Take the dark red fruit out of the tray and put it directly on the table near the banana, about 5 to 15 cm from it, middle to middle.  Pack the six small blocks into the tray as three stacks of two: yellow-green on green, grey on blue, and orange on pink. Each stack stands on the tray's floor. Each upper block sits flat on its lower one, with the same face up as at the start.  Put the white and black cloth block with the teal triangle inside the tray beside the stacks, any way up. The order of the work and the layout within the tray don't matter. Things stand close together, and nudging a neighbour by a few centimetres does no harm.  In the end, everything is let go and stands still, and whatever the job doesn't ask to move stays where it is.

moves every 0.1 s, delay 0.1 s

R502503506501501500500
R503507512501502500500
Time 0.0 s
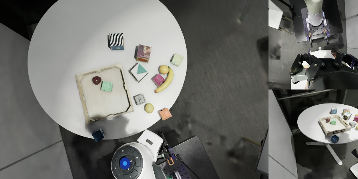C584 R504669200521594473405514473087e536567115

R508516530503507500500
R514526547505512499500
R520536566508518498500
R525542579509523497500
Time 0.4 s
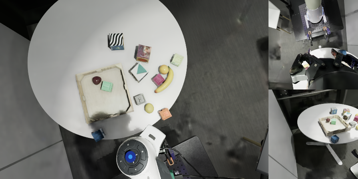C584 R505673207518595476403513479087e535567119

R525545587510527497500
R525545590510529498500
R525545591510531498500
R525545590511532498500
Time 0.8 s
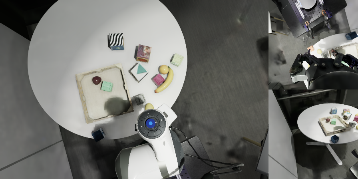C584 R512685229512598482401514507087e530567137

R524544590510532499500
R523544590510533500500
R522544590510532502500
R521545590509532503500
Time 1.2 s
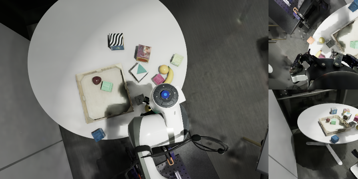C584 R519698253508599490408512538087e527572158

R520545586508529504500
R519544583507526504500
R515540572506521504500
R512535562505517503500
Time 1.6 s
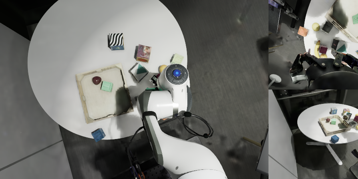C584 R526711276503600496422505562087e526582177

R507527544503512502500
R504519530502509502500
R501509519502506501500
R500502513502504501500
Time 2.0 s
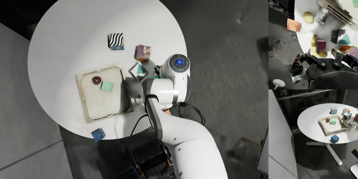C584 R528720286502600498429503570087e526591187

R500498510502503501500
R500497508502503501500
R500497507502503501500
R500498506502503501500
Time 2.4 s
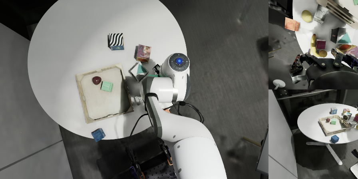C584 R528721288501600499430502571087e526592189

R500498505
R500499504
R501500502
hold
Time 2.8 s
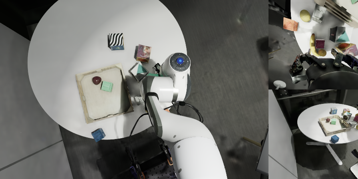C584 R528721289501600500431500573087e526592189

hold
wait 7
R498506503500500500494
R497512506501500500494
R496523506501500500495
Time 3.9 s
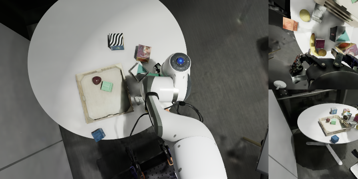C584 R528721290501600500432500573085e526593189

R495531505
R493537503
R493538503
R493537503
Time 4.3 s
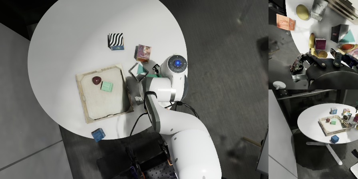C584 R528730290501600501432500573082e526597193

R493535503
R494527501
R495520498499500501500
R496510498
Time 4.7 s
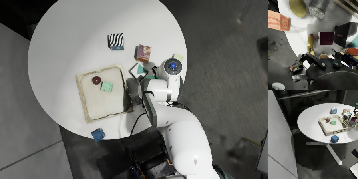C584 R527740290501600501432500573082e525602197

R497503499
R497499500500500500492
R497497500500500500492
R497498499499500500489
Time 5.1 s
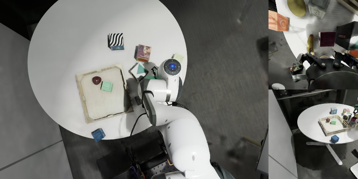C584 R527742290501600500432500573078e525604198

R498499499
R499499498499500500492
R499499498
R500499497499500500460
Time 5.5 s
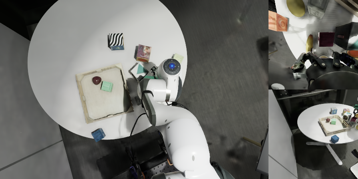C584 R526742290500600500432500573068e525604198

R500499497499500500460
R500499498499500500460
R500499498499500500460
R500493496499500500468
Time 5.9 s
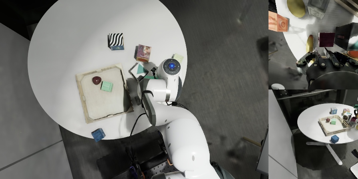C584 R526742290500600500432500573028e525604198

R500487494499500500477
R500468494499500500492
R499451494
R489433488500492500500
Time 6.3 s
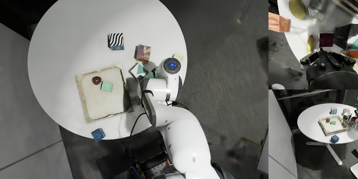C584 R526740290500600499432501573000e525602196

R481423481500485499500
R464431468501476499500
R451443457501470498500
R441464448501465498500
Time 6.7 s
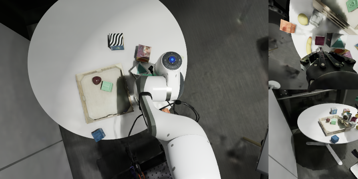C584 R518720288499600499424500565000e524592188

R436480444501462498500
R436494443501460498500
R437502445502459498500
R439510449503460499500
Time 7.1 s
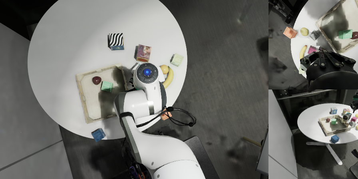C584 R496713274499600497406500535000e520584179

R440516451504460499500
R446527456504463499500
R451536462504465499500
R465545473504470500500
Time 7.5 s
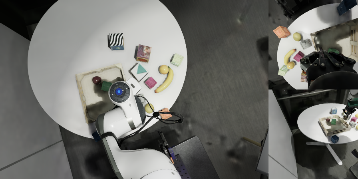C584 R475719259500600497400500499000e515583176

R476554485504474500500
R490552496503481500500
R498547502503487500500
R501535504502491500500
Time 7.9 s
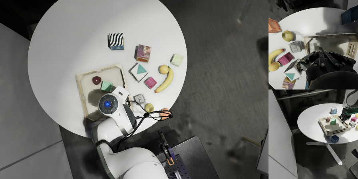C584 R467731252500600498402500478000e511587179

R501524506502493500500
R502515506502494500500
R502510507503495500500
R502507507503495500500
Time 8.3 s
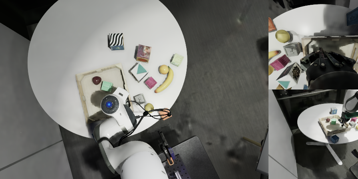C584 R467738251500600497403499475000e510590183

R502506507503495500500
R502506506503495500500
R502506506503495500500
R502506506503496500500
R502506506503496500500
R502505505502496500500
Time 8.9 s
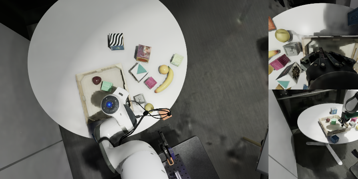C584 R467739252500600498403500474000e509591183

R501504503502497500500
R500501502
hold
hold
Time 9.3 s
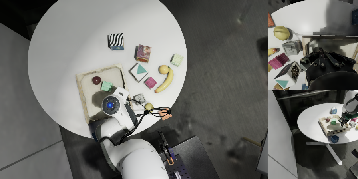C584 R467740253500600500404500471000e509592184

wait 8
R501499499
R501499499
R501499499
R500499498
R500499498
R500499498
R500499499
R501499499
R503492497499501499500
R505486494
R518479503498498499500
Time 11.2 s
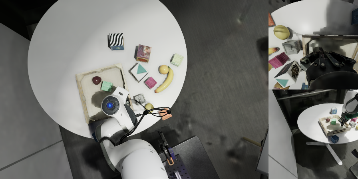C584 R467740254500600501404500471000e509592184

R532474511498496499500
R552476526498489499540
R567481538498483500540
R575489546498477501540
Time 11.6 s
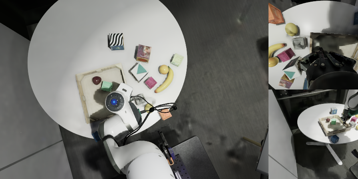C584 R475733259501600501406502465008e514588182

R576495551498473501540
R568500551498473501540
R560504551498475501540
R547509544497480501530
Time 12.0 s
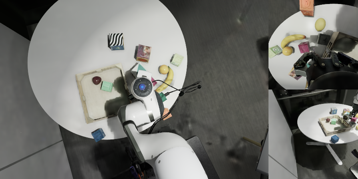C584 R498728271501600502416502446053e523588184

R537513539497483501517
R524514529497488501500
R514514522497492502500
R505512514497495502500
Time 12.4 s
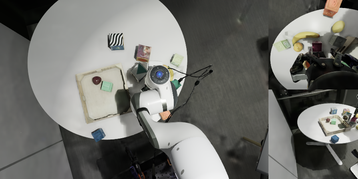C584 R513728282502600502427503432082e530591188

R499511509498496502500
R497509507498497501500
R497509505498498501500
R498509505498498501500
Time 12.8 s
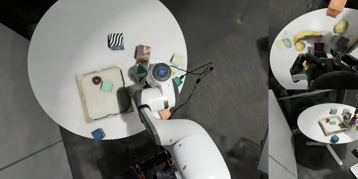C584 R514729284501600502429502430082e531593190

R499509505498499501500
R499509505
R500507504
R500505503
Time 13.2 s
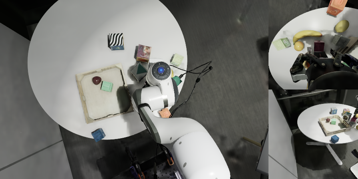C584 R514730285501600501429501429082e531594191

hold
hold
R499497498
R500497498
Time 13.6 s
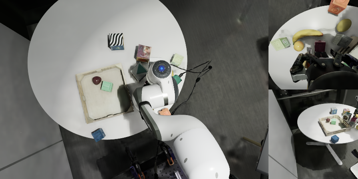C584 R514732286500600500429500429082e532596193

R500497497
R501497497
R501497497
R501497497
R501497497
R501497497
R501497497
R501498497
R501499497
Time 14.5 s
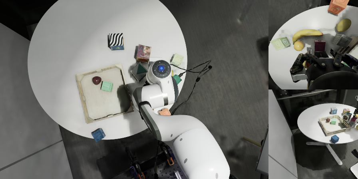C584 R514731286500600500429500429082e532596192

R501500497
R500500498
hold
hold
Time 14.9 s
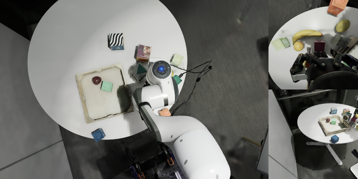C584 R514731285500600500430500429082e532595192

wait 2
R500505504
R500510506
R500522506
R500535506
R499542506
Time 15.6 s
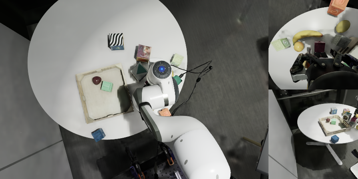C584 R515732285501600500429500429082e532596192

R497545508
R497538507
R497530507
R497520509
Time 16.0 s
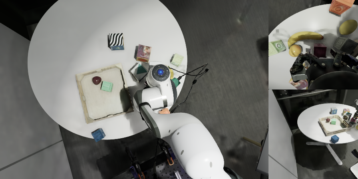C584 R515741283501600499430499429082e532600195

R497513511
R497509511502502501492
R497508511502502501492
R497509511502502501488
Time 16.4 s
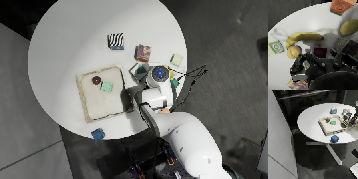C584 R515743282501600499430499429078e532601196

R497509511
R497509510501501500492
R498508508
R498506506500501500460
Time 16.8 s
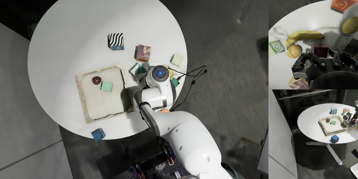C584 R515744284500600500429500429068e532602197

R499503503500500500460
R500500501500500500460
R501498499500500500460
R501492495499500500460
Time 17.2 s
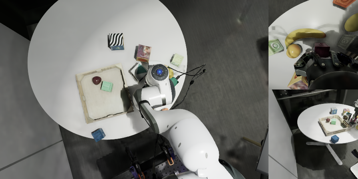C584 R514745286500600500429500430051e532604198

R501485493499500499460
R501465492
R500445492
R493424486498504499490
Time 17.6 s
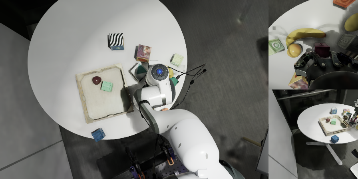C584 R514743287500600501429500430051e531602197

R485409478498508500490
R468417464498511501490
R455430451498513501490
R440459439498516502490
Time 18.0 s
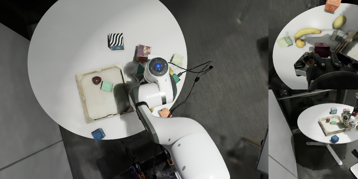C584 R509722287502600502424503435051e529592189

R432483432497518502490
R429505430497519502490
R431517432498519502490
R436528439499519503490
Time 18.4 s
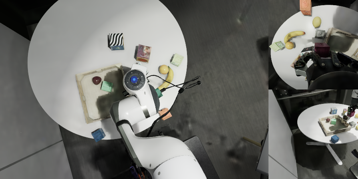C584 R489718272502600501414502449051e522585181

R442535445500518503490
R457541457500516502490
R469548469500513502490
R485546482500509501490
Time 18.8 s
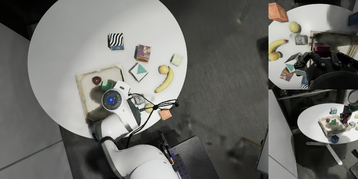C584 R469728257501600501406501465051e514586180

R496542491500506501490
R503531495499504500490
R504521498
R503511499
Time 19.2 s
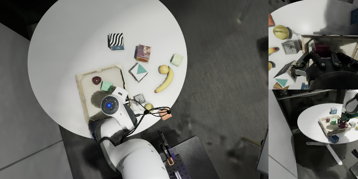C584 R467741253500600500404500471051e510592185

R502505499
R501501499
hold
hold
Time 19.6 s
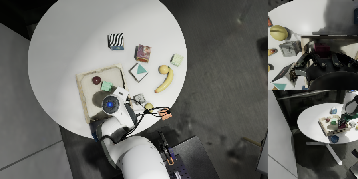C584 R467743253500600500404500472051e509594186

R501499499
R502499499
R502499499
R501499498
R501499498
R501499498
R501499498
R501499498
R501499498
R501499498
R501499498
R501499498
R501498499
R501498499
R501498500
R500498500
R500498500
R500498499
R500498499
R500498499
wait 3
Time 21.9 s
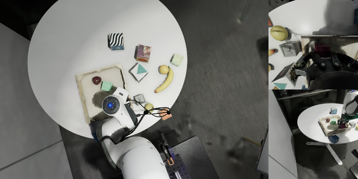C584 R467743253500600500404500472051e509594186

hold
hold
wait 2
R500500501500500500529
R500501501500500500529
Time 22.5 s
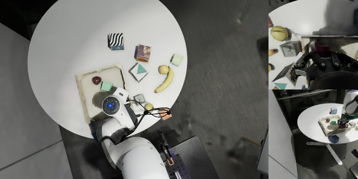C584 R467743253500600500404500472051e509593186

R500501501500500500529
R500500501500500500522
R501495498499500500509
R503489496
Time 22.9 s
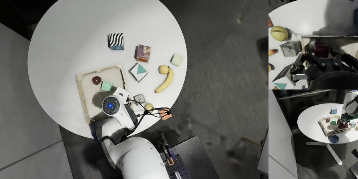C584 R467743253500600500404500472080e509593185

R503475496
R503462495
R493458504498499499508
R483458513498498500508
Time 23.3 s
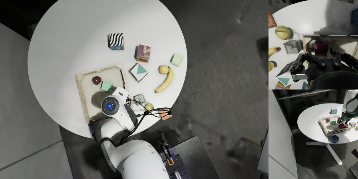C584 R467737254501600501404501472080e510591183

R465468530497494500507
R451479546497490501500
R439492560497486501500
R433504568497483502500
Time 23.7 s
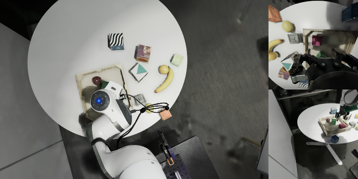C584 R460724261502600502406502467088e509589181

R435516568497483501500
R439524565497484501500
R449528556497487501500
R457527548497489501500
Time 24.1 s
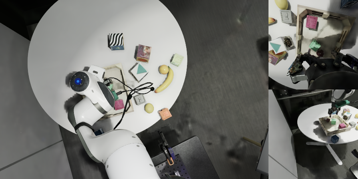C584 R443722277501600503411502454088e503600189

R470526535497492501500
R480524524497494501500
R488520514497496501500
R493515508497497501500
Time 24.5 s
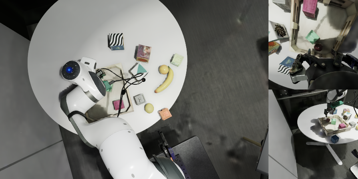C584 R435727286501600503414502449088e498613195

R495511505497497501500
R496508503497497501500
R496508503497497501500
R496509502497497501500
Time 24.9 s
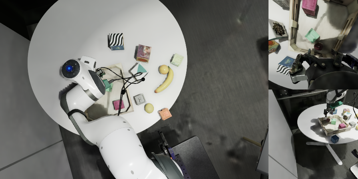C584 R434728287501600502414502449088e497615196

R496509503498497501500
R496507504
R497503504
R498499503
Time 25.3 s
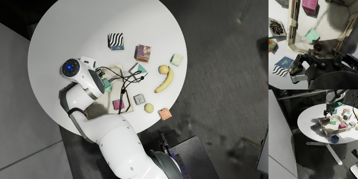C584 R433731287501600501415501447088e497618196

R500496501
R500496500
R501497498
R501498497
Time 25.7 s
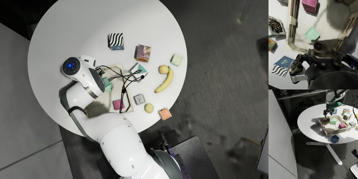C584 R433730288500600500415500447088e497619197

R501499497
R501499497
R501499497
R501499497
R501499497
R501499497
R501499497
R501499497
R501498498
R501498499
R500498500
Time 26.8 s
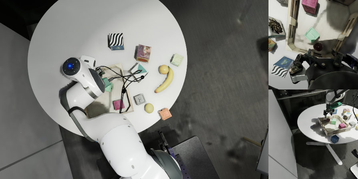C584 R433731287500600500416500446088e497619197

hold
hold
hold
hold
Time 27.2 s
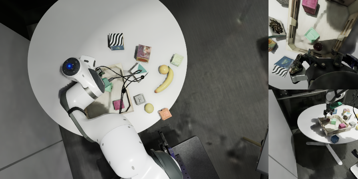C584 R433730287500600500416500446088e497619197

R499506504
R498511508
R498524510
R498537512501501501500
R496544512
R494546514
R493538512
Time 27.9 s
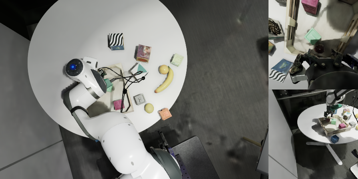C584 R435737287501600499415500447088e497622198

R494528509501500501500
R494517509501500500495
R493510510502500500495
R493506511502500501490
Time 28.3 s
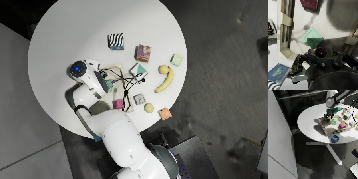C584 R435744287501600498415500447085e496626199

R494506510502500501494
R494507510502500500490
R495507509501500500495
R495506509501500500490
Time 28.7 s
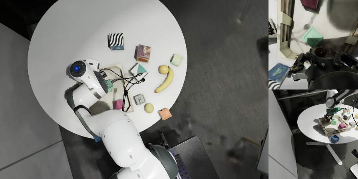C584 R435744287501600499415500447075e496627199

R495504508501500501495
R497501506501500501460
R499498504501500500460
R500497502500500500460
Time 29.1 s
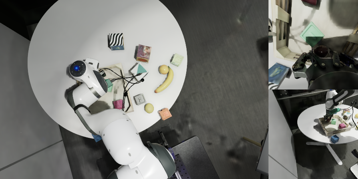C584 R433746289500600500415500447059e495630200

R500497500500500500460
R502492496499500499460
R504486493498500499460
R504468493498500499460
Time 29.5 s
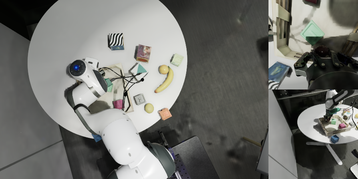C584 R433746290500600500415500447052e495630200

R504450493
R507433493
R510423491
R530429488498499500490
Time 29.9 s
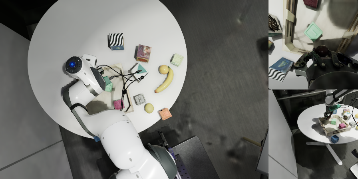C584 R433735292501600501415501448052e496625199

R550440485
R573459483498498501490
R588473480498497501490
R594485478498497501490
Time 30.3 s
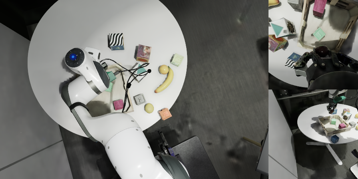C584 R445718293501600501415502447052e502612196

R594492475499497502490
R592495473499497502490
R589496473500497502490
R588498473500496501490
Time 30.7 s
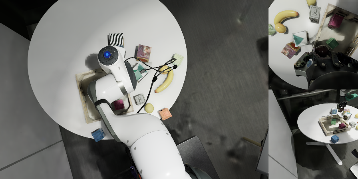C584 R473716293501600500417501444052e515600193

R587500474500496501490
R583509475501497501490
R579517477501497502490
R560532479501498502490
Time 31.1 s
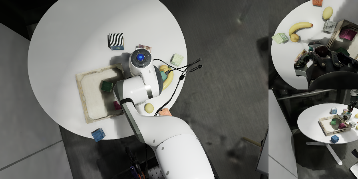C584 R499719291502600499419501442052e524595191

R542543482
R520552486
R504559491
R497553494
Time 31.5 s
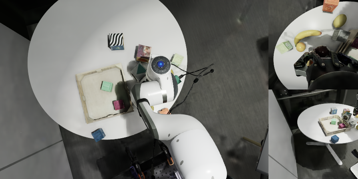C584 R514728288501600499419500441052e530596192

R497545496
R499530498
R500519499
R500510499
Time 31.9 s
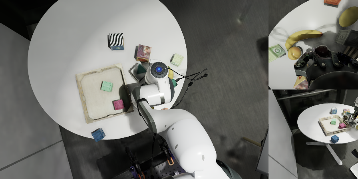C584 R513744286499600498419499441052e530603198

R500506498
R500503498
R501502498
R501502498
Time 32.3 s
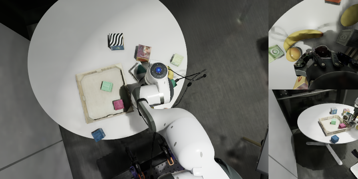C584 R513746286499600498419499441052e529605199

R501502498
R500502498
R500502498
R500502497
R501501496
R502500495
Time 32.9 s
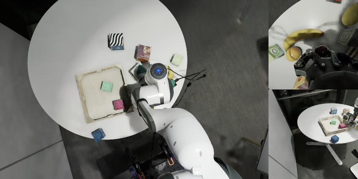C584 R513747287499600500419499441052e529605199

R502499496
R501498497
R501497498
R500496498
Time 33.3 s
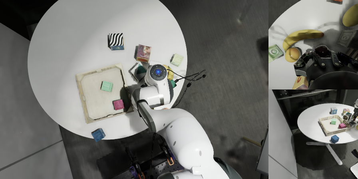C584 R513747286500600500420500440052e529605199

R500496499
R500496498
R500496498
R500496498
R500497498
R500498499
hold
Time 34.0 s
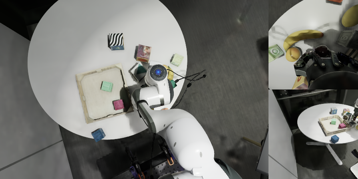C584 R513746286500600500420500440052e529604199

hold
hold
hold
R500502500500500500529
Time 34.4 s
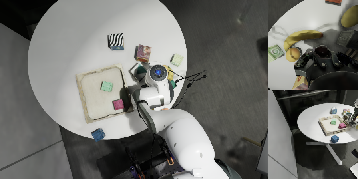C584 R513746285500600500420500440052e529604198

R500502500500499500529
R500502500500499500529
R500502501500500500521
R500496498499500500508
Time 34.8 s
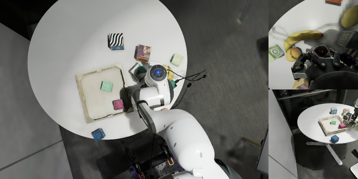C584 R513746285500600500420500440076e529604198

R501490495
R503473498499502500500
R506457500498504500500
R520448512498515500500
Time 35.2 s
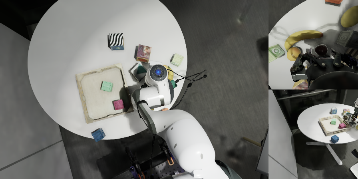C584 R513744286500600501420501441080e530603197

R533444523498526500500
R547456538499538501500
R555471550500546502500
R557489559500550503500
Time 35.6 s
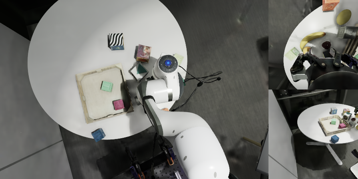C584 R524728292503600500407503464080e531598194

R557502565500552504500
R551513565500548504500
R546519564500543504500
R536523556500533503500
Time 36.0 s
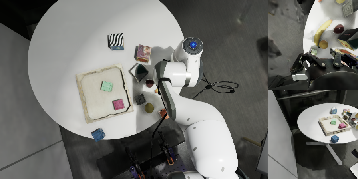C584 R544723306503600501401503515080e535605199

R528522549500525503500
R514522537500516504500
R504520527500509504500
R496515518500505504500
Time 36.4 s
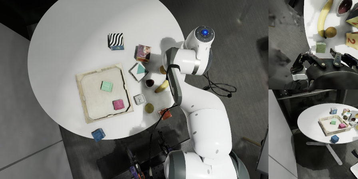C584 R556727317504600500408503540080e538619205

R492510512500502504500
R491506509500501504500
R491504507499500504500
R491504506499500504500
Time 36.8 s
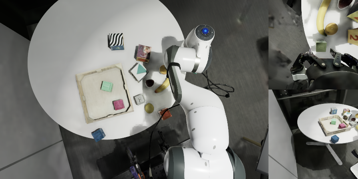C584 R556729319503600500409503542080e539624207

R491505506499500504500
R494505507
R496504508
R498500507
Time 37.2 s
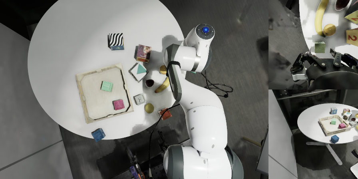C584 R554731319500600499410501544080e539625208

R500498505
R501496502
R501496500
R500498498
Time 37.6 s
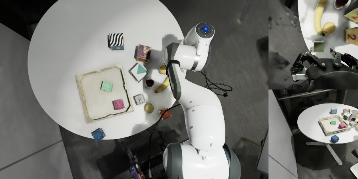C584 R554731321500600500410500543080e539628208

R500499497
R499499497
R500499497
R500499497
R500499497
R500499497
R500499497
R500499497
R500499498
R499498498
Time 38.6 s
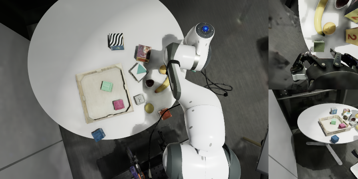C584 R554731321500600500409500542080e539628208

R499498499
R499498499
hold
hold
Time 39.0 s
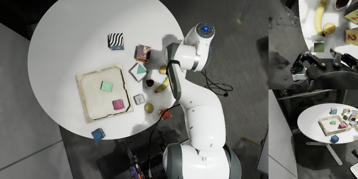C584 R554731321500600499409500542080e539627208

hold
R500501502
R500501502
R500501502
R502509505
R503518507502500499500
R503532507
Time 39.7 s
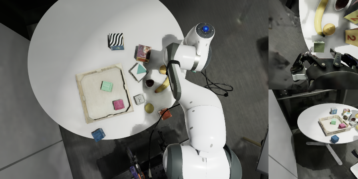C584 R554731320500600499409500542080e539627208

R504545507
R503545503
R502539502500500500500
R502524504
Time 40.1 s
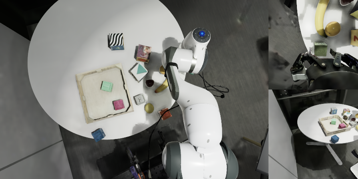C584 R554739320500600499409501542080e539631209

R501512506
R501504509502500500494
R501502510502500500494
R501503509502500500491
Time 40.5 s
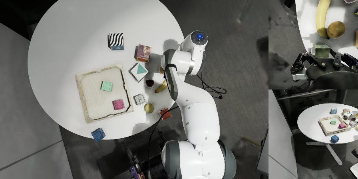C584 R554744319500600499409501542077e539633209

R501503508
R501503508501500500492
R501504507
R501504505501500500460
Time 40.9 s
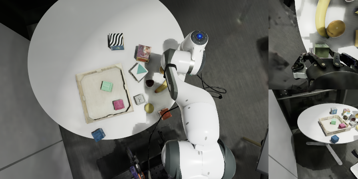C584 R554744320501600500409501542068e539634209

R501503502500500500460
R501501501500500500460
R501500499499500501460
R500493495498500501460
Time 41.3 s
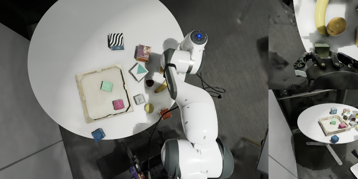C584 R555745321501600501409500542054e539636210

R500487492498500501460
R496468491
R492449490
R474433483498498501490
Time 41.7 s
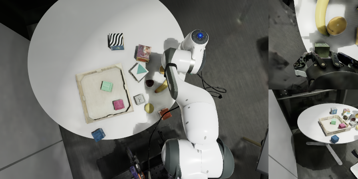C584 R555743322501600501409500542054e539635209

R458425474497497501490
R437435463497496500490
R424448454497496499490
R417466448497496499490
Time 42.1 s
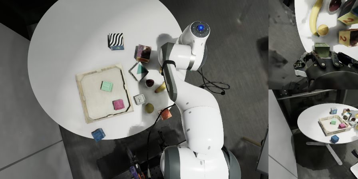C584 R544725322499600502408498539054e535622207

R416478447498496498490
R419487447499496498490
R422490448500496497490
R425490448500496497490
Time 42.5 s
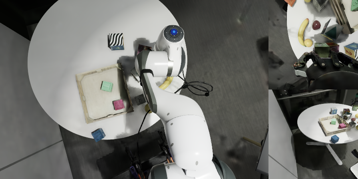C584 R517719312497600500406498534054e525609201

R426489449500496496490
R427487450500495496490
R427486451501495496490
R427487452501495496490
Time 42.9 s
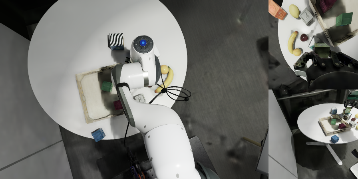C584 R491719301497600498404498529054e516603196

R428489453502495497490
R430494455502496497490
R432499458503496497490
R442508464503497497490
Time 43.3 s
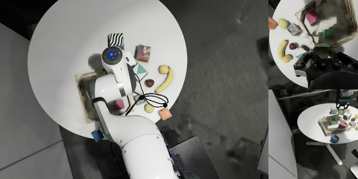C584 R466718291497600498403498524054e507601191

R452517469503497497490
R472523478502498497490
R487528487502499497490
R500526492502500497490
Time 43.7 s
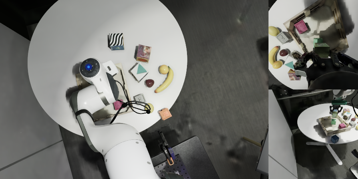C584 R450721283497600499402498521054e501602189

R504521495502500497490
R505513495502500497490
R505507495502500497490
R504501496502500497490
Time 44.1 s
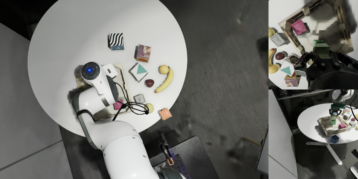C584 R449729281498600498402498520054e500605191

R504499497502500497490
R504498497503500497490
R504498497503500497490
R503498497503500497490
R503498496502501497490
R502498495
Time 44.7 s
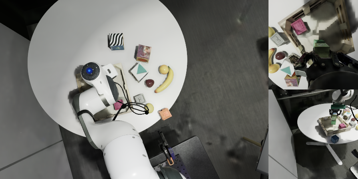C584 R449730282499600499402499520054e499606191

R502498494
R502498495
R502497496
R503496496
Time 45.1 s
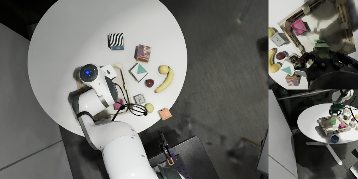C584 R449730281501600500402501521054e499606191

R502496497
R502496498
R501497499
hold
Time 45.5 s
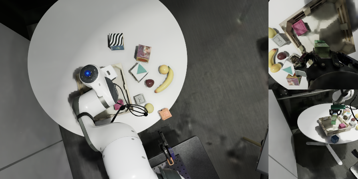C584 R450729280501600500402501521054e499604190

hold
hold
hold
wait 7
R500503501500500500526
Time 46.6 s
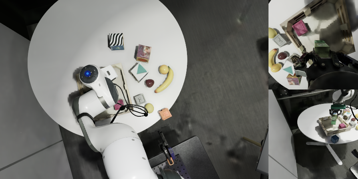C584 R450729280501600500402501521054e500604190

R500505501500500500526
R500505501500500500526
R500505501500500500519
R501497499500500500506
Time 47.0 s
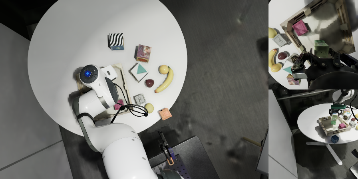C584 R450729280501600500402501521077e500604190

R502490496499500500500
R502470492499498500500
R501451487499497500500
R498443466499491500500
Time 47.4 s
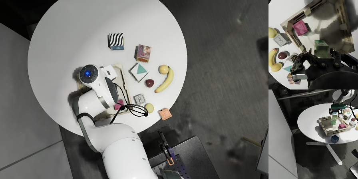C584 R450727280501600500402501521080e500602189

R495444445499485500500
R492464421499478499500
R492484405499473499500
R492504399500469500500
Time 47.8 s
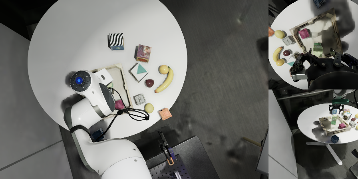C584 R447714268500600500400500509080e503592181

R492516400501467501500
R495521403501466501500
R495522405501466500500
R496520411501469500500
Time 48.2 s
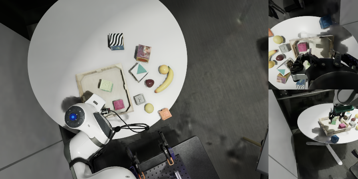C584 R442719240501600499402500479080e504583170

R495519416501471501500
R496516431501477501500
R498514443502481501500
R500510465502487501500
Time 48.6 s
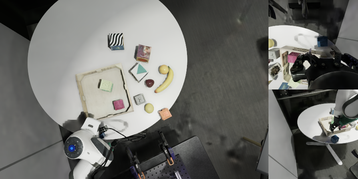C584 R439728215501600499411500455080e503580164

R501508480502491501500
R501502493501494501500
R501499499501496501500
R500497502501497501500
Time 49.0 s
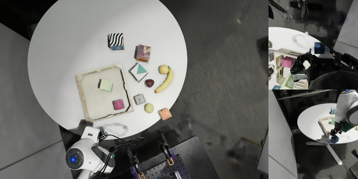C584 R439731207501600499414501448080e502580163

R499497502501497501500
R499497502501497501500
R499497502501497501500
R500497502
R501497501
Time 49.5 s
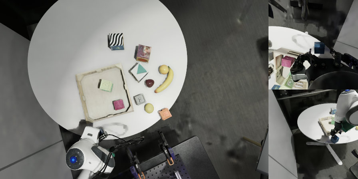C584 R439731207501600499415500447080e502580163

R501497501
R502498501
R502498500
R502498500
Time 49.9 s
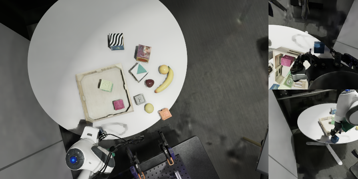C584 R439731207500600500416500446080e502580163

R502499500
hold
hold
hold
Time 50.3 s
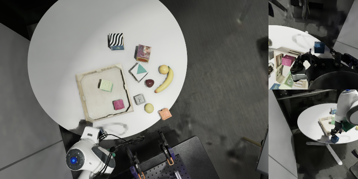C584 R439730207500600500416500446080e502579162

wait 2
R497505503501501501500
R494510506
R493522507
R492534506500503500500
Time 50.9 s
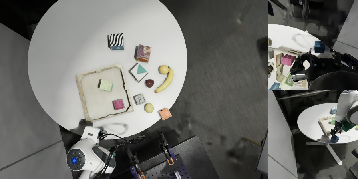C584 R439730208500600501416500445080e502580163

R491542504499504500500
R490546503499504500500
R490540501498503499500
R492532500498503499500
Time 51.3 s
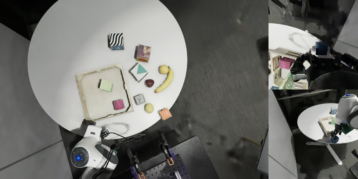C584 R440738209499600501416500446080e499583166

R492522501499503499500
R492515502
R491511503500503499494
R491510503500503499494
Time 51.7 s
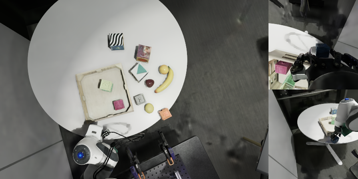C584 R440742208500600500416500446080e496586169

R491510502500503499491
R492511502
R493510502499502499492
R495509501
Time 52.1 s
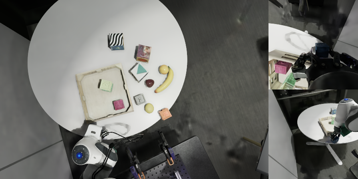C584 R439742209500600501415500447071e496586169

R498506502499501500460
R500503501499500500460
R501499500500500500460
R502497499500500500460
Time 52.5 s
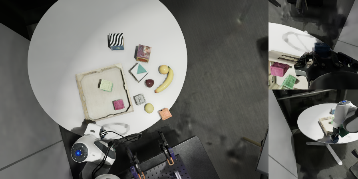C584 R438745209500600500414500448052e494589170

R504491497499500499460
R507485495499500499460
R507468498
R506451501499501499490
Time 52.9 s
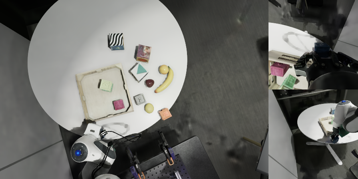C584 R438745209500600500414500448052e494588170

R505435518500505500490
R505426533500508500490
R505435553500511501490
R503448566499512502490
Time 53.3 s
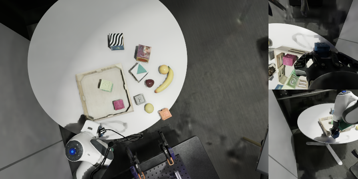C584 R439731217502600501411502454052e500583167

R501471570498512502490
R499489572498511502490
R495513559497509502490
R491532547497507503490
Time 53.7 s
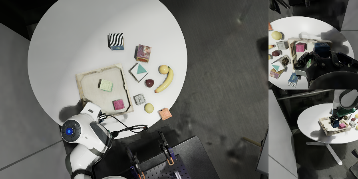C584 R441719238502600503406503466052e503582169

R489550528497505503490
R488558514497503503490
R488551506498502503490
R489541503499501503490
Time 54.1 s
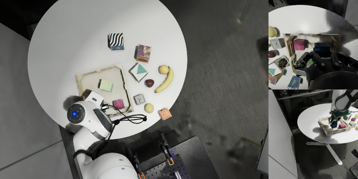C584 R441732247502600501404503471052e499591178

R491526502
R492515501
R494507500
R495504499
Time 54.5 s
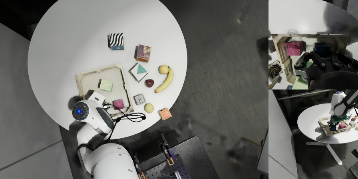C584 R440742247502600500404502471052e496598183

R495501500
R495500500
R495500500
R495500500
R494500500
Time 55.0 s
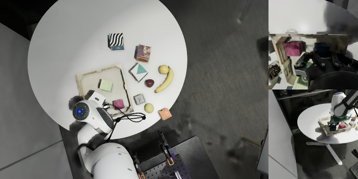C584 R440743247502600500404502471052e496598183

R495500499
R497500498
R498500498
hold
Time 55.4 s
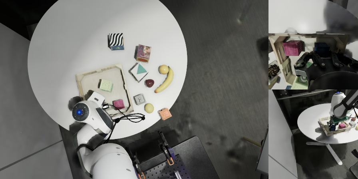C584 R439743248500600501404501472052e496598183

hold
hold
hold
hold
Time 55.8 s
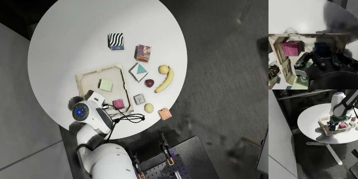C584 R439743247500600501404500472052e495598183

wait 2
R501500499499499500528
R501500499499499500528
R501499500499499500528
R501499500499500500521
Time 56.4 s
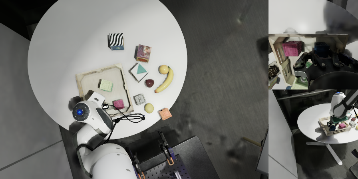C584 R439743247500600501404500472059e495598183

R503493498499500499508
R505487495
R505473496
R506459496
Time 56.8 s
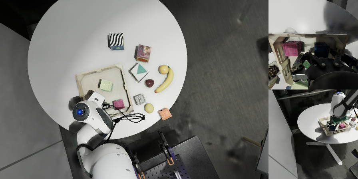C584 R439743247500600501404500472080e496598182

R519452498498500499489
R533451500498499499489
R556458505498498499490
R572467508499497499500
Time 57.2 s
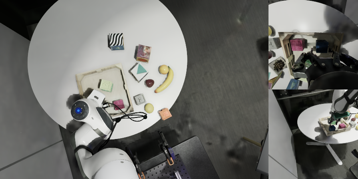C584 R442733250500600501404500471069e500592179

R583476510499496499500
R586481511499495500500
R586485511499495500500
R584488512500495500500
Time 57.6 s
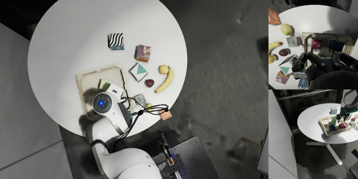C584 R466727255501600500406500467069e510586178

R577492511501495500500
R571495510501496501500
R555502506501497501500
R543507504
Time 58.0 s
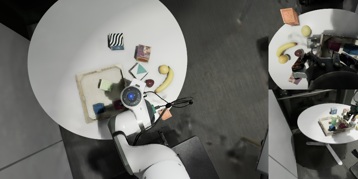C584 R490727260500600499407500462069e518584178

R524509501
R510511500501499500500
R501508500
R498506501
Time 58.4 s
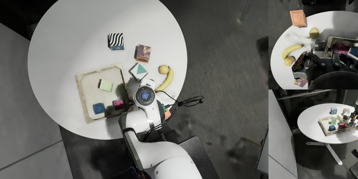C584 R499729261500600500408500461069e522584179

R498504501
R498502502
R498501502
R498501502
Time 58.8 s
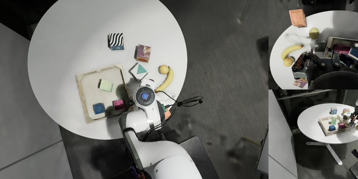C584 R499730261500600500408500461069e522584180

R498501501
hold
hold
hold
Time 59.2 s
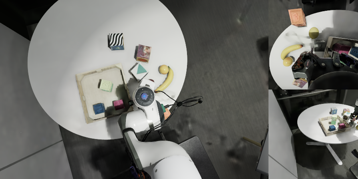C584 R498730261500600500408500461069e521585180

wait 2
R500506503
R500511505501500500500
R500521504
R501529503
R501533502
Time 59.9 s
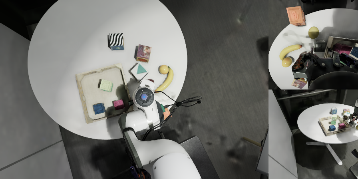C584 R498733261499600501408500461069e521586182

R502534503
R503527502
R504520501499500499500
R503510501
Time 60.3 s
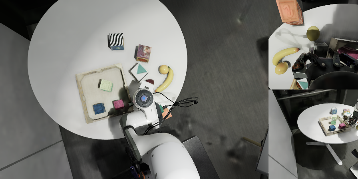C584 R498743260499600500408499460069e520591187

R503503502
R503499504
R503498504
R503498503500500498494
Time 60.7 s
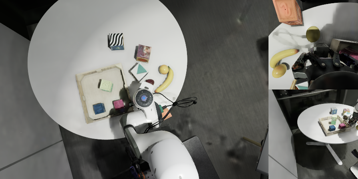C584 R498745260499600500408499460069e520592188

R503499502500500499494
R502500500500501499494
R501500499
R500500499499501499460
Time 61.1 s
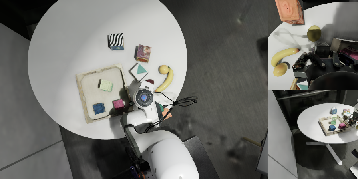C584 R499745261499600500408500460063e520592188

R499500499499501499460
R499500499499501499460
R500500499499501500460
R501494496499500500460
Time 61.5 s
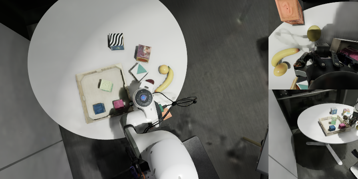C584 R499744261500600500408500460054e520592188

R502488494498500500460
R501470494
R501452494
R493430494500501500490
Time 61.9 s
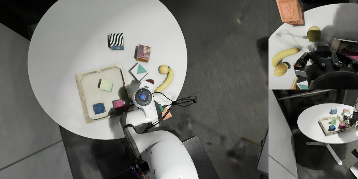C584 R499743260501600499408500460054e520591187

R485414492
R467417486501503501490
R453426481501504502490
R435452475501505502490
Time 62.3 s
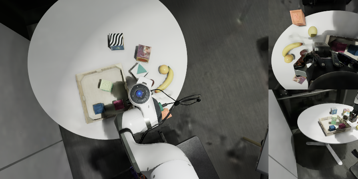C584 R494723262502600500408502462054e520583177

R424474473500505502490
R418496472499505502490
R417509474499505502490
R420517480499504502490
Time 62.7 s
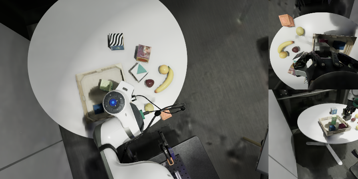C584 R472714255502600501406502466054e515579170

R422523486499504502490
R430527492500503501490
R437528496500503501490
R452527499
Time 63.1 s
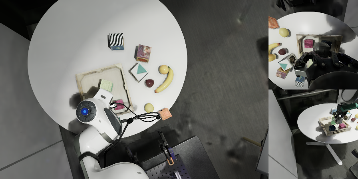C584 R450719248501600500405501470054e507583172

R465525502
R480520503
R488516504
R493511503
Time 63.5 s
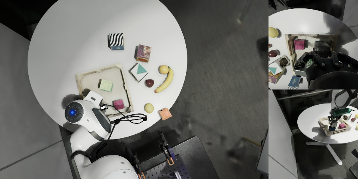C584 R440726247502600499404502471054e501589176

R495508502
R496504502
R496502502
R496501503
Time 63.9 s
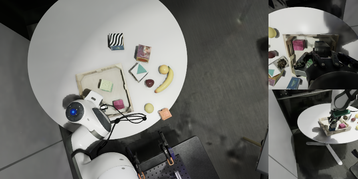C584 R440729247502600499404502471054e500590178

R496500503
R496500503
R497501502
R498501500
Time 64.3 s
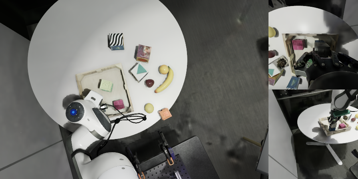C584 R439728247501600500404501471054e500591178

hold
hold
hold
hold
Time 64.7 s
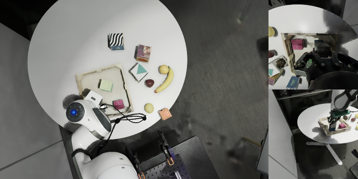C584 R439729248500600501404500471054e500591178

hold
R500500499499500500526
R500500499499500500526
R500500499499500500526
R500500499499500500519
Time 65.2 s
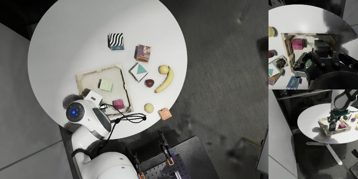C584 R439729248500600500404500471068e500591178

R502494497499501500506
R504487495498501499500
R505472495
R506458495
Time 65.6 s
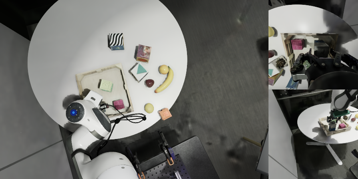C584 R438729247500600500404500471080e500590178

R523455494499500500500
R538457493
R564471490499498500500
R583484485498496500500
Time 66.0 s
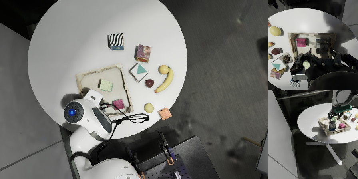C584 R443719249501600501404501472080e504586174

R593494483498495501500
R595500484499494502500
R595503484500493503500
R593504484500493503500
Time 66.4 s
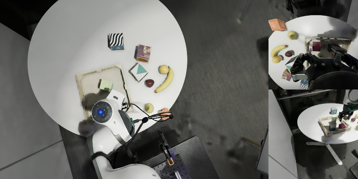C584 R469720247502600500406502467080e514579170

R592503483500493502500
R591503484501493502500
R590502485501493502500
R590503485501493502500
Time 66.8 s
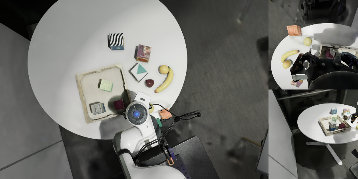C584 R497724245502600499408502460080e522576168

R585504486501494502500
R581504487501494502500
R566505489501496502500
R555505490501497502500
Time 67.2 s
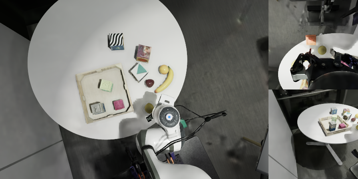C584 R523728242502600499411501455080e529575167

R534506493501498502500
R519508495
R508507498
R503506499
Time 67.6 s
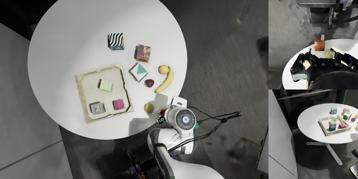C584 R535729240501600499412501453080e533576168

R502504500
R502502500
R502501500
R502501500
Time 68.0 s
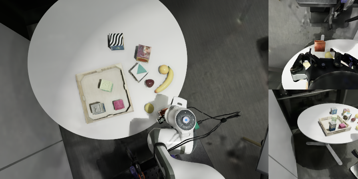C584 R535730240501600499412500453080e533576169

R502501500
hold
hold
hold
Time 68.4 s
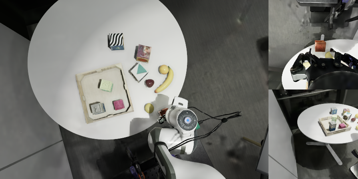C584 R536731240500600500412500453080e533576169

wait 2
R499504502501499500500
R498509504
R498521503
R497532501
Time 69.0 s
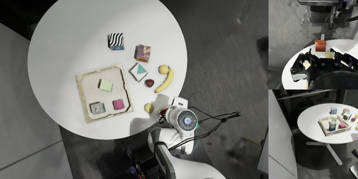C584 R536732241500600501412500452080e533577170

R497536500
R498536501
R498528501
R499519501
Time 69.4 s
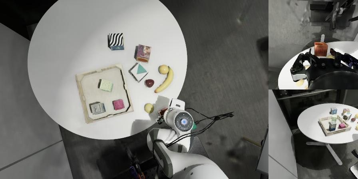C584 R535741239500600501412500452080e533581177

R499510503
R499503505
R499500506499500500494
R499499506500500500494
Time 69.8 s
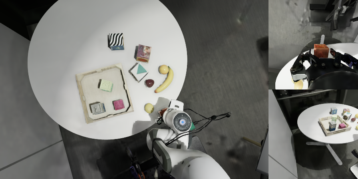C584 R535745238500600501412500452080e533584180

R499499505499500500490
R499499505
R499500504499500500492
R499500502
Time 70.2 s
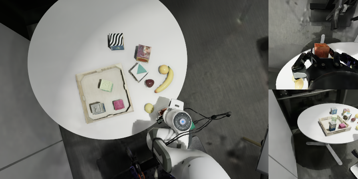C584 R535744239500600501412500452070e533584180

R499501500499500500460
R499501499499500500460
R499501499499500500460
R500501498499500500460
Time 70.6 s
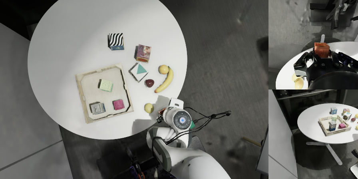C584 R535744240500600501412500452054e533584180

R500494496499500500460
R499486493499500500460
R495465494
R491444495499501500490
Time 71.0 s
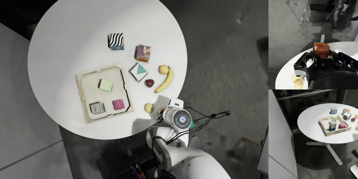C584 R535744240500600499412499452054e533583179

R470429502500503499490
R451421507502505499490
R428432511503508499490
R416447513503509500490
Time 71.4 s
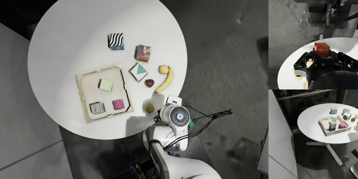C584 R526729242500600498411499454054e530577170

R411467515502509500490
R412482519502510499490
R414493522501510499490
R415501526501510499490
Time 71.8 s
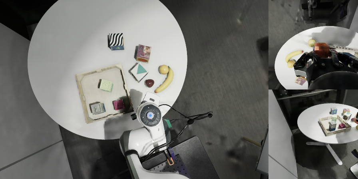C584 R498718245499600499408499461054e523574164

R423510527501508499490
R430517527501507499490
R451524523501506498490
R468527519501505498490
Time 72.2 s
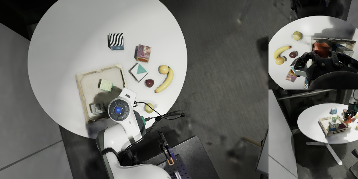C584 R473720250498600500405498468054e515579170

R485524514501503498490
R495519511501502498490
R501511509502502498490
R502506508503502499490
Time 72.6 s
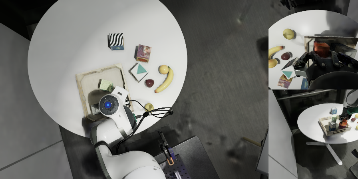C584 R467728251499600497405498470054e511585177

R502501507503501499490
R502498508504501499490
R502498508504501499490
R502498508504501499490
R502498507504501499490
R502498507504501499490
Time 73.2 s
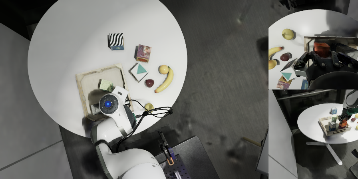C584 R467730252500600497404499471054e510586178

R502498506503501500490
R501499503
hold
hold
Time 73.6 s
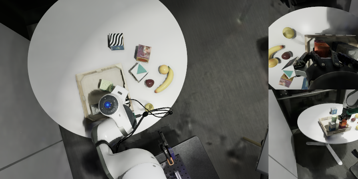C584 R467729253500600500404500471054e510586178

hold
hold
R501500498
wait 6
R501499500500500500526
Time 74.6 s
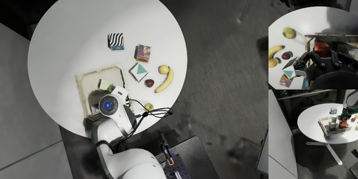C584 R467729253500600500404500471054e510586178

R501499500500500500526
R501499500500500500526
R500499500500500500519
R501492497499500499506
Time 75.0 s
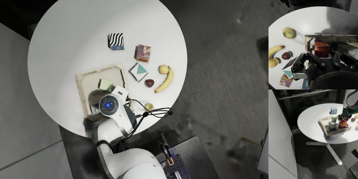C584 R467729253500600500404500472077e510586178

R502485495
R503471495
R504458496
R512457509498498499507
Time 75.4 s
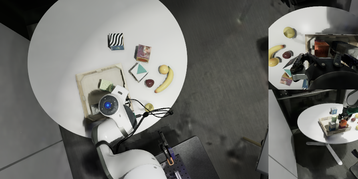C584 R467727254500600501404500472080e511585177

R520461522498495499507
R532476544498488500507
R539491562498481500500
R543505575497476500500
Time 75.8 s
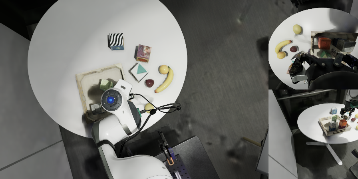C584 R474716261501600502406501467087e515582174

R543516583497473500500
R538525582497473500500
R534529579497473500500
R525530567497478500500
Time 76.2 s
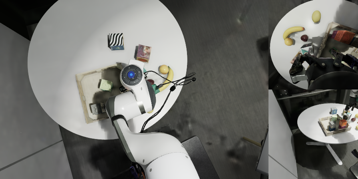C584 R489716282501600503416502445087e520589184

R518527556497482500500
R508523539497488501500
R501520525497491501500
R496513514497494500500
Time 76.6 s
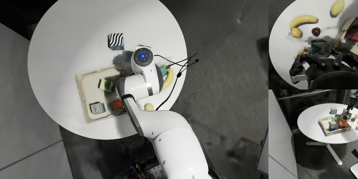C584 R498723297500600503425502433087e523599194

R494508507497495500500
R493504504497496500500
R494503502497496500500
R495503502497497500500
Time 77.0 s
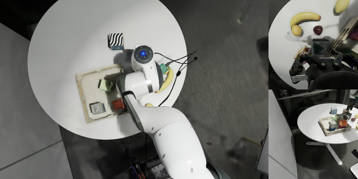C584 R497725300500600503427502432087e523603197

R496504502497497500500
R496504502498497500500
R496504503
R497503502
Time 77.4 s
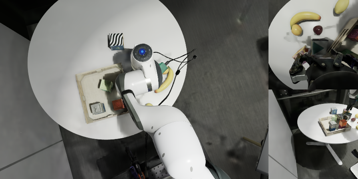C584 R497725300500600501428501430087e523603197

R498501501
R499500500
R500498499
R500498498
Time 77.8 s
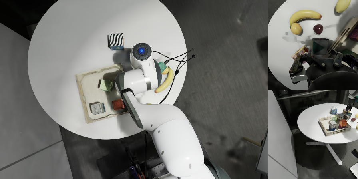C584 R496727300500600500429500430087e522605198

R500498498
R500498498
R501498498
R501498498
R501498498
R501498498
R501498498
R501498498
R501498498
R501498498
R501499498
R501499498
R501500497
R500500497
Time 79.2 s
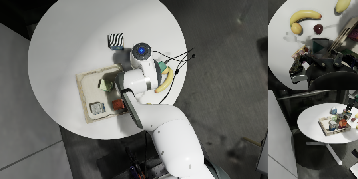C584 R496726301500600501429501429087e522605198

R500500498
hold
hold
hold
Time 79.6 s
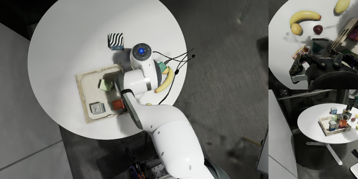C584 R496726300501600500429501429087e522604198

hold
R499505503
R499510506
R500517506
R500524507501500501500
R499530507
R499533508
R498534509
R498534510
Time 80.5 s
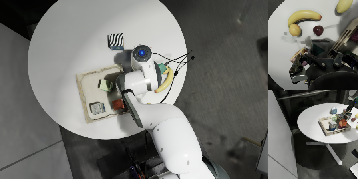C584 R497731299501600499429500430087e522606199

R498529508501499501500
R498525506
R497519508
R497514510
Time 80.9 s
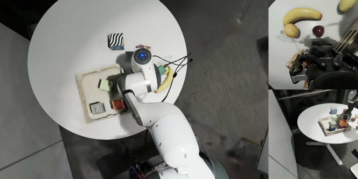C584 R498737298501600498429499430087e522609201

R497510511
R497509511
R497509511
R498509510
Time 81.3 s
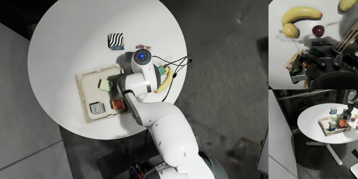C584 R497739298500600499429499430087e522610201

R499507509
R499504506
R500501504500499500460
R500499502500499500460
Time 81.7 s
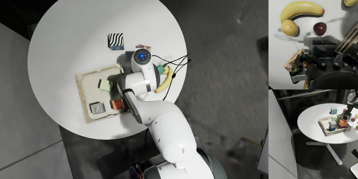C584 R497741300500600500429500429087e522612202

R500498500500500500460
R501499497499500499460
R502494492498500499460
R502488490498500499460
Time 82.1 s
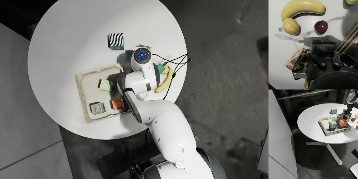C584 R497740301499600501430500429071e522613202

R502468490498500499460
R502449490
R502425490
R502409489
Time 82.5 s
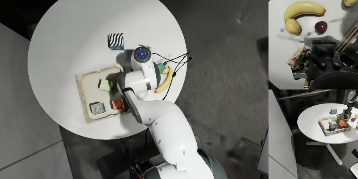C584 R497736302500600501430501429071e522610201

R500409488
R498416486
R486439483498497501490
R475460482498493502490
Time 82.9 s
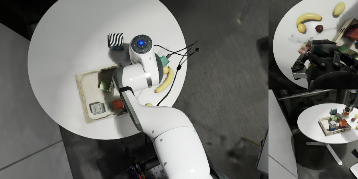C584 R496711303502600502430502428071e522600195

R454481477498485502490
R439494473498479501490
R426499470498472500490
R420501469498467499490
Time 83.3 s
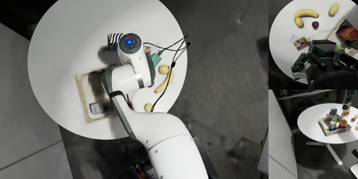C584 R482705300499600502442501419071e519597192

R419502470498462499490
R420503473499460499490
R421503478499460499490
R422503481499461499490
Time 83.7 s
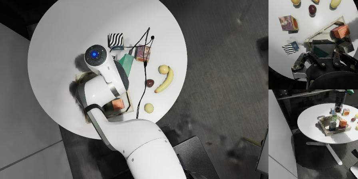C584 R456706290499600501477501403071e512599191

R427503484499466499490
R432503487499470499490
R445510490499476499490
R456516493499480499490
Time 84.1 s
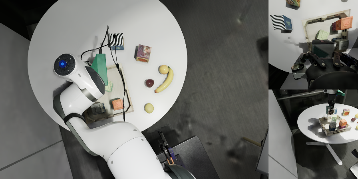C584 R436707284499600501509501400071e505603192

R473535498499486499490
R486552502499491499490
R494561505499495500490
R496564507501497501490
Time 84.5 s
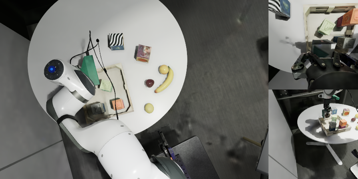C584 R425718281500600500526499403071e499613195

R497553508
R497539506
R497523504
R497512503
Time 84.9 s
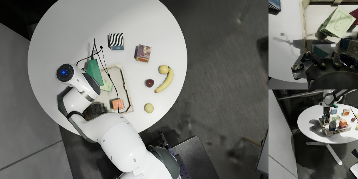C584 R425735282499600499527499404071e497622198

R498505502501499500490
R499501502
R499499502
R498498502
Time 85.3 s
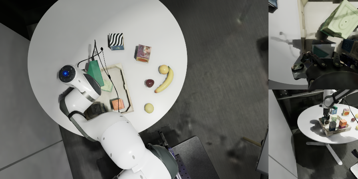C584 R425739282499600499528499404071e497625199

R498499502
R498499502
R498498502
R499499502
R499499502
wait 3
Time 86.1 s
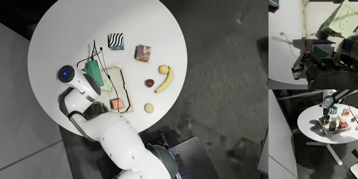C584 R425739282499600500528500404071e496625199

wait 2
R500500500500500499516
R500500500500500499516
R500500499500500500516
R500500499499501500511
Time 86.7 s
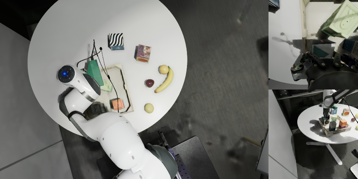C584 R424739283500600500529501404082e496625199

R502494497
R504488494498501499500
R506472492
R507455490
R511434483
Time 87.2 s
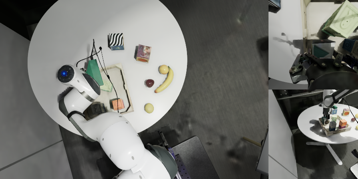C584 R424737283500600501529501404087e497624198

R516419475
R520417467497501500500
R524421461496501500500
R525436459496501500500
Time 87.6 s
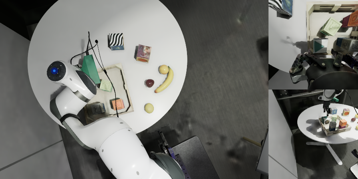C584 R425717283500600503529503404087e499613195

R524449461496501500500
R520466465496501500500
R517478469496501500500
R513488474495501500500
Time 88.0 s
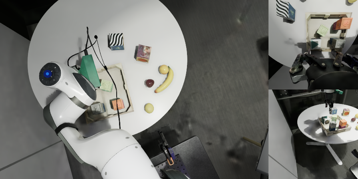C584 R428702279500600504529504404087e504601189

R511494477495501500500
R509496480495501501500
R508496481496501501500
R507495482496501501500
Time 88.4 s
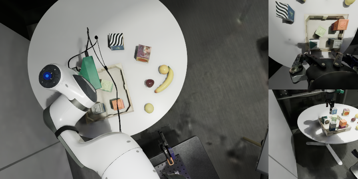C584 R430701277501600503529503404087e505598188

R506494483496501501500
R507494485497501501500
R507496488
R505499491
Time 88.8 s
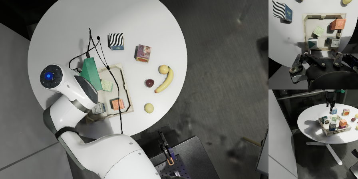C584 R431699274499600501528501404087e506596187

R502501495
R499503499
R498503502
R497502503
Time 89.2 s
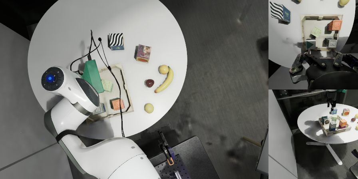C584 R432699271500600500528500404087e507594185

R497502504
R497501504
R497501504
R497501504
R497501504
R497501504
R497501504
R497502504
R498502503
R498503502
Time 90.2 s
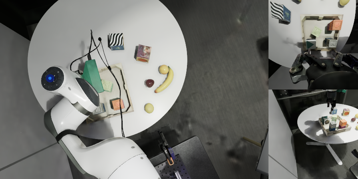C584 R432699272500600500528500404087e507594185

R499502501
hold
hold
hold
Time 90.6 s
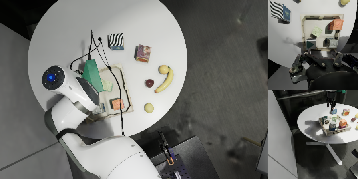C584 R432699272499600500528500404087e507595186

hold
hold
hold
hold
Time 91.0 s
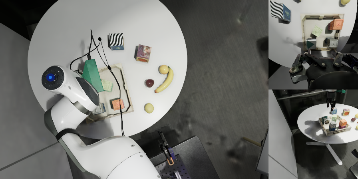C584 R432699272499600500528500404087e507595186

hold
hold
hold
hold
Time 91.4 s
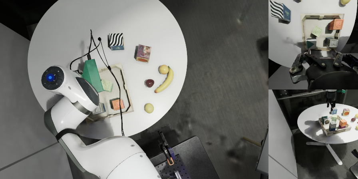C584 R431699272499600500528500404087e507595186

hold
hold
hold
hold
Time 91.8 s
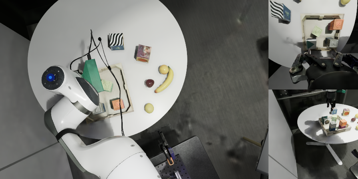C584 R432699272499600500528500404087e507595186

done
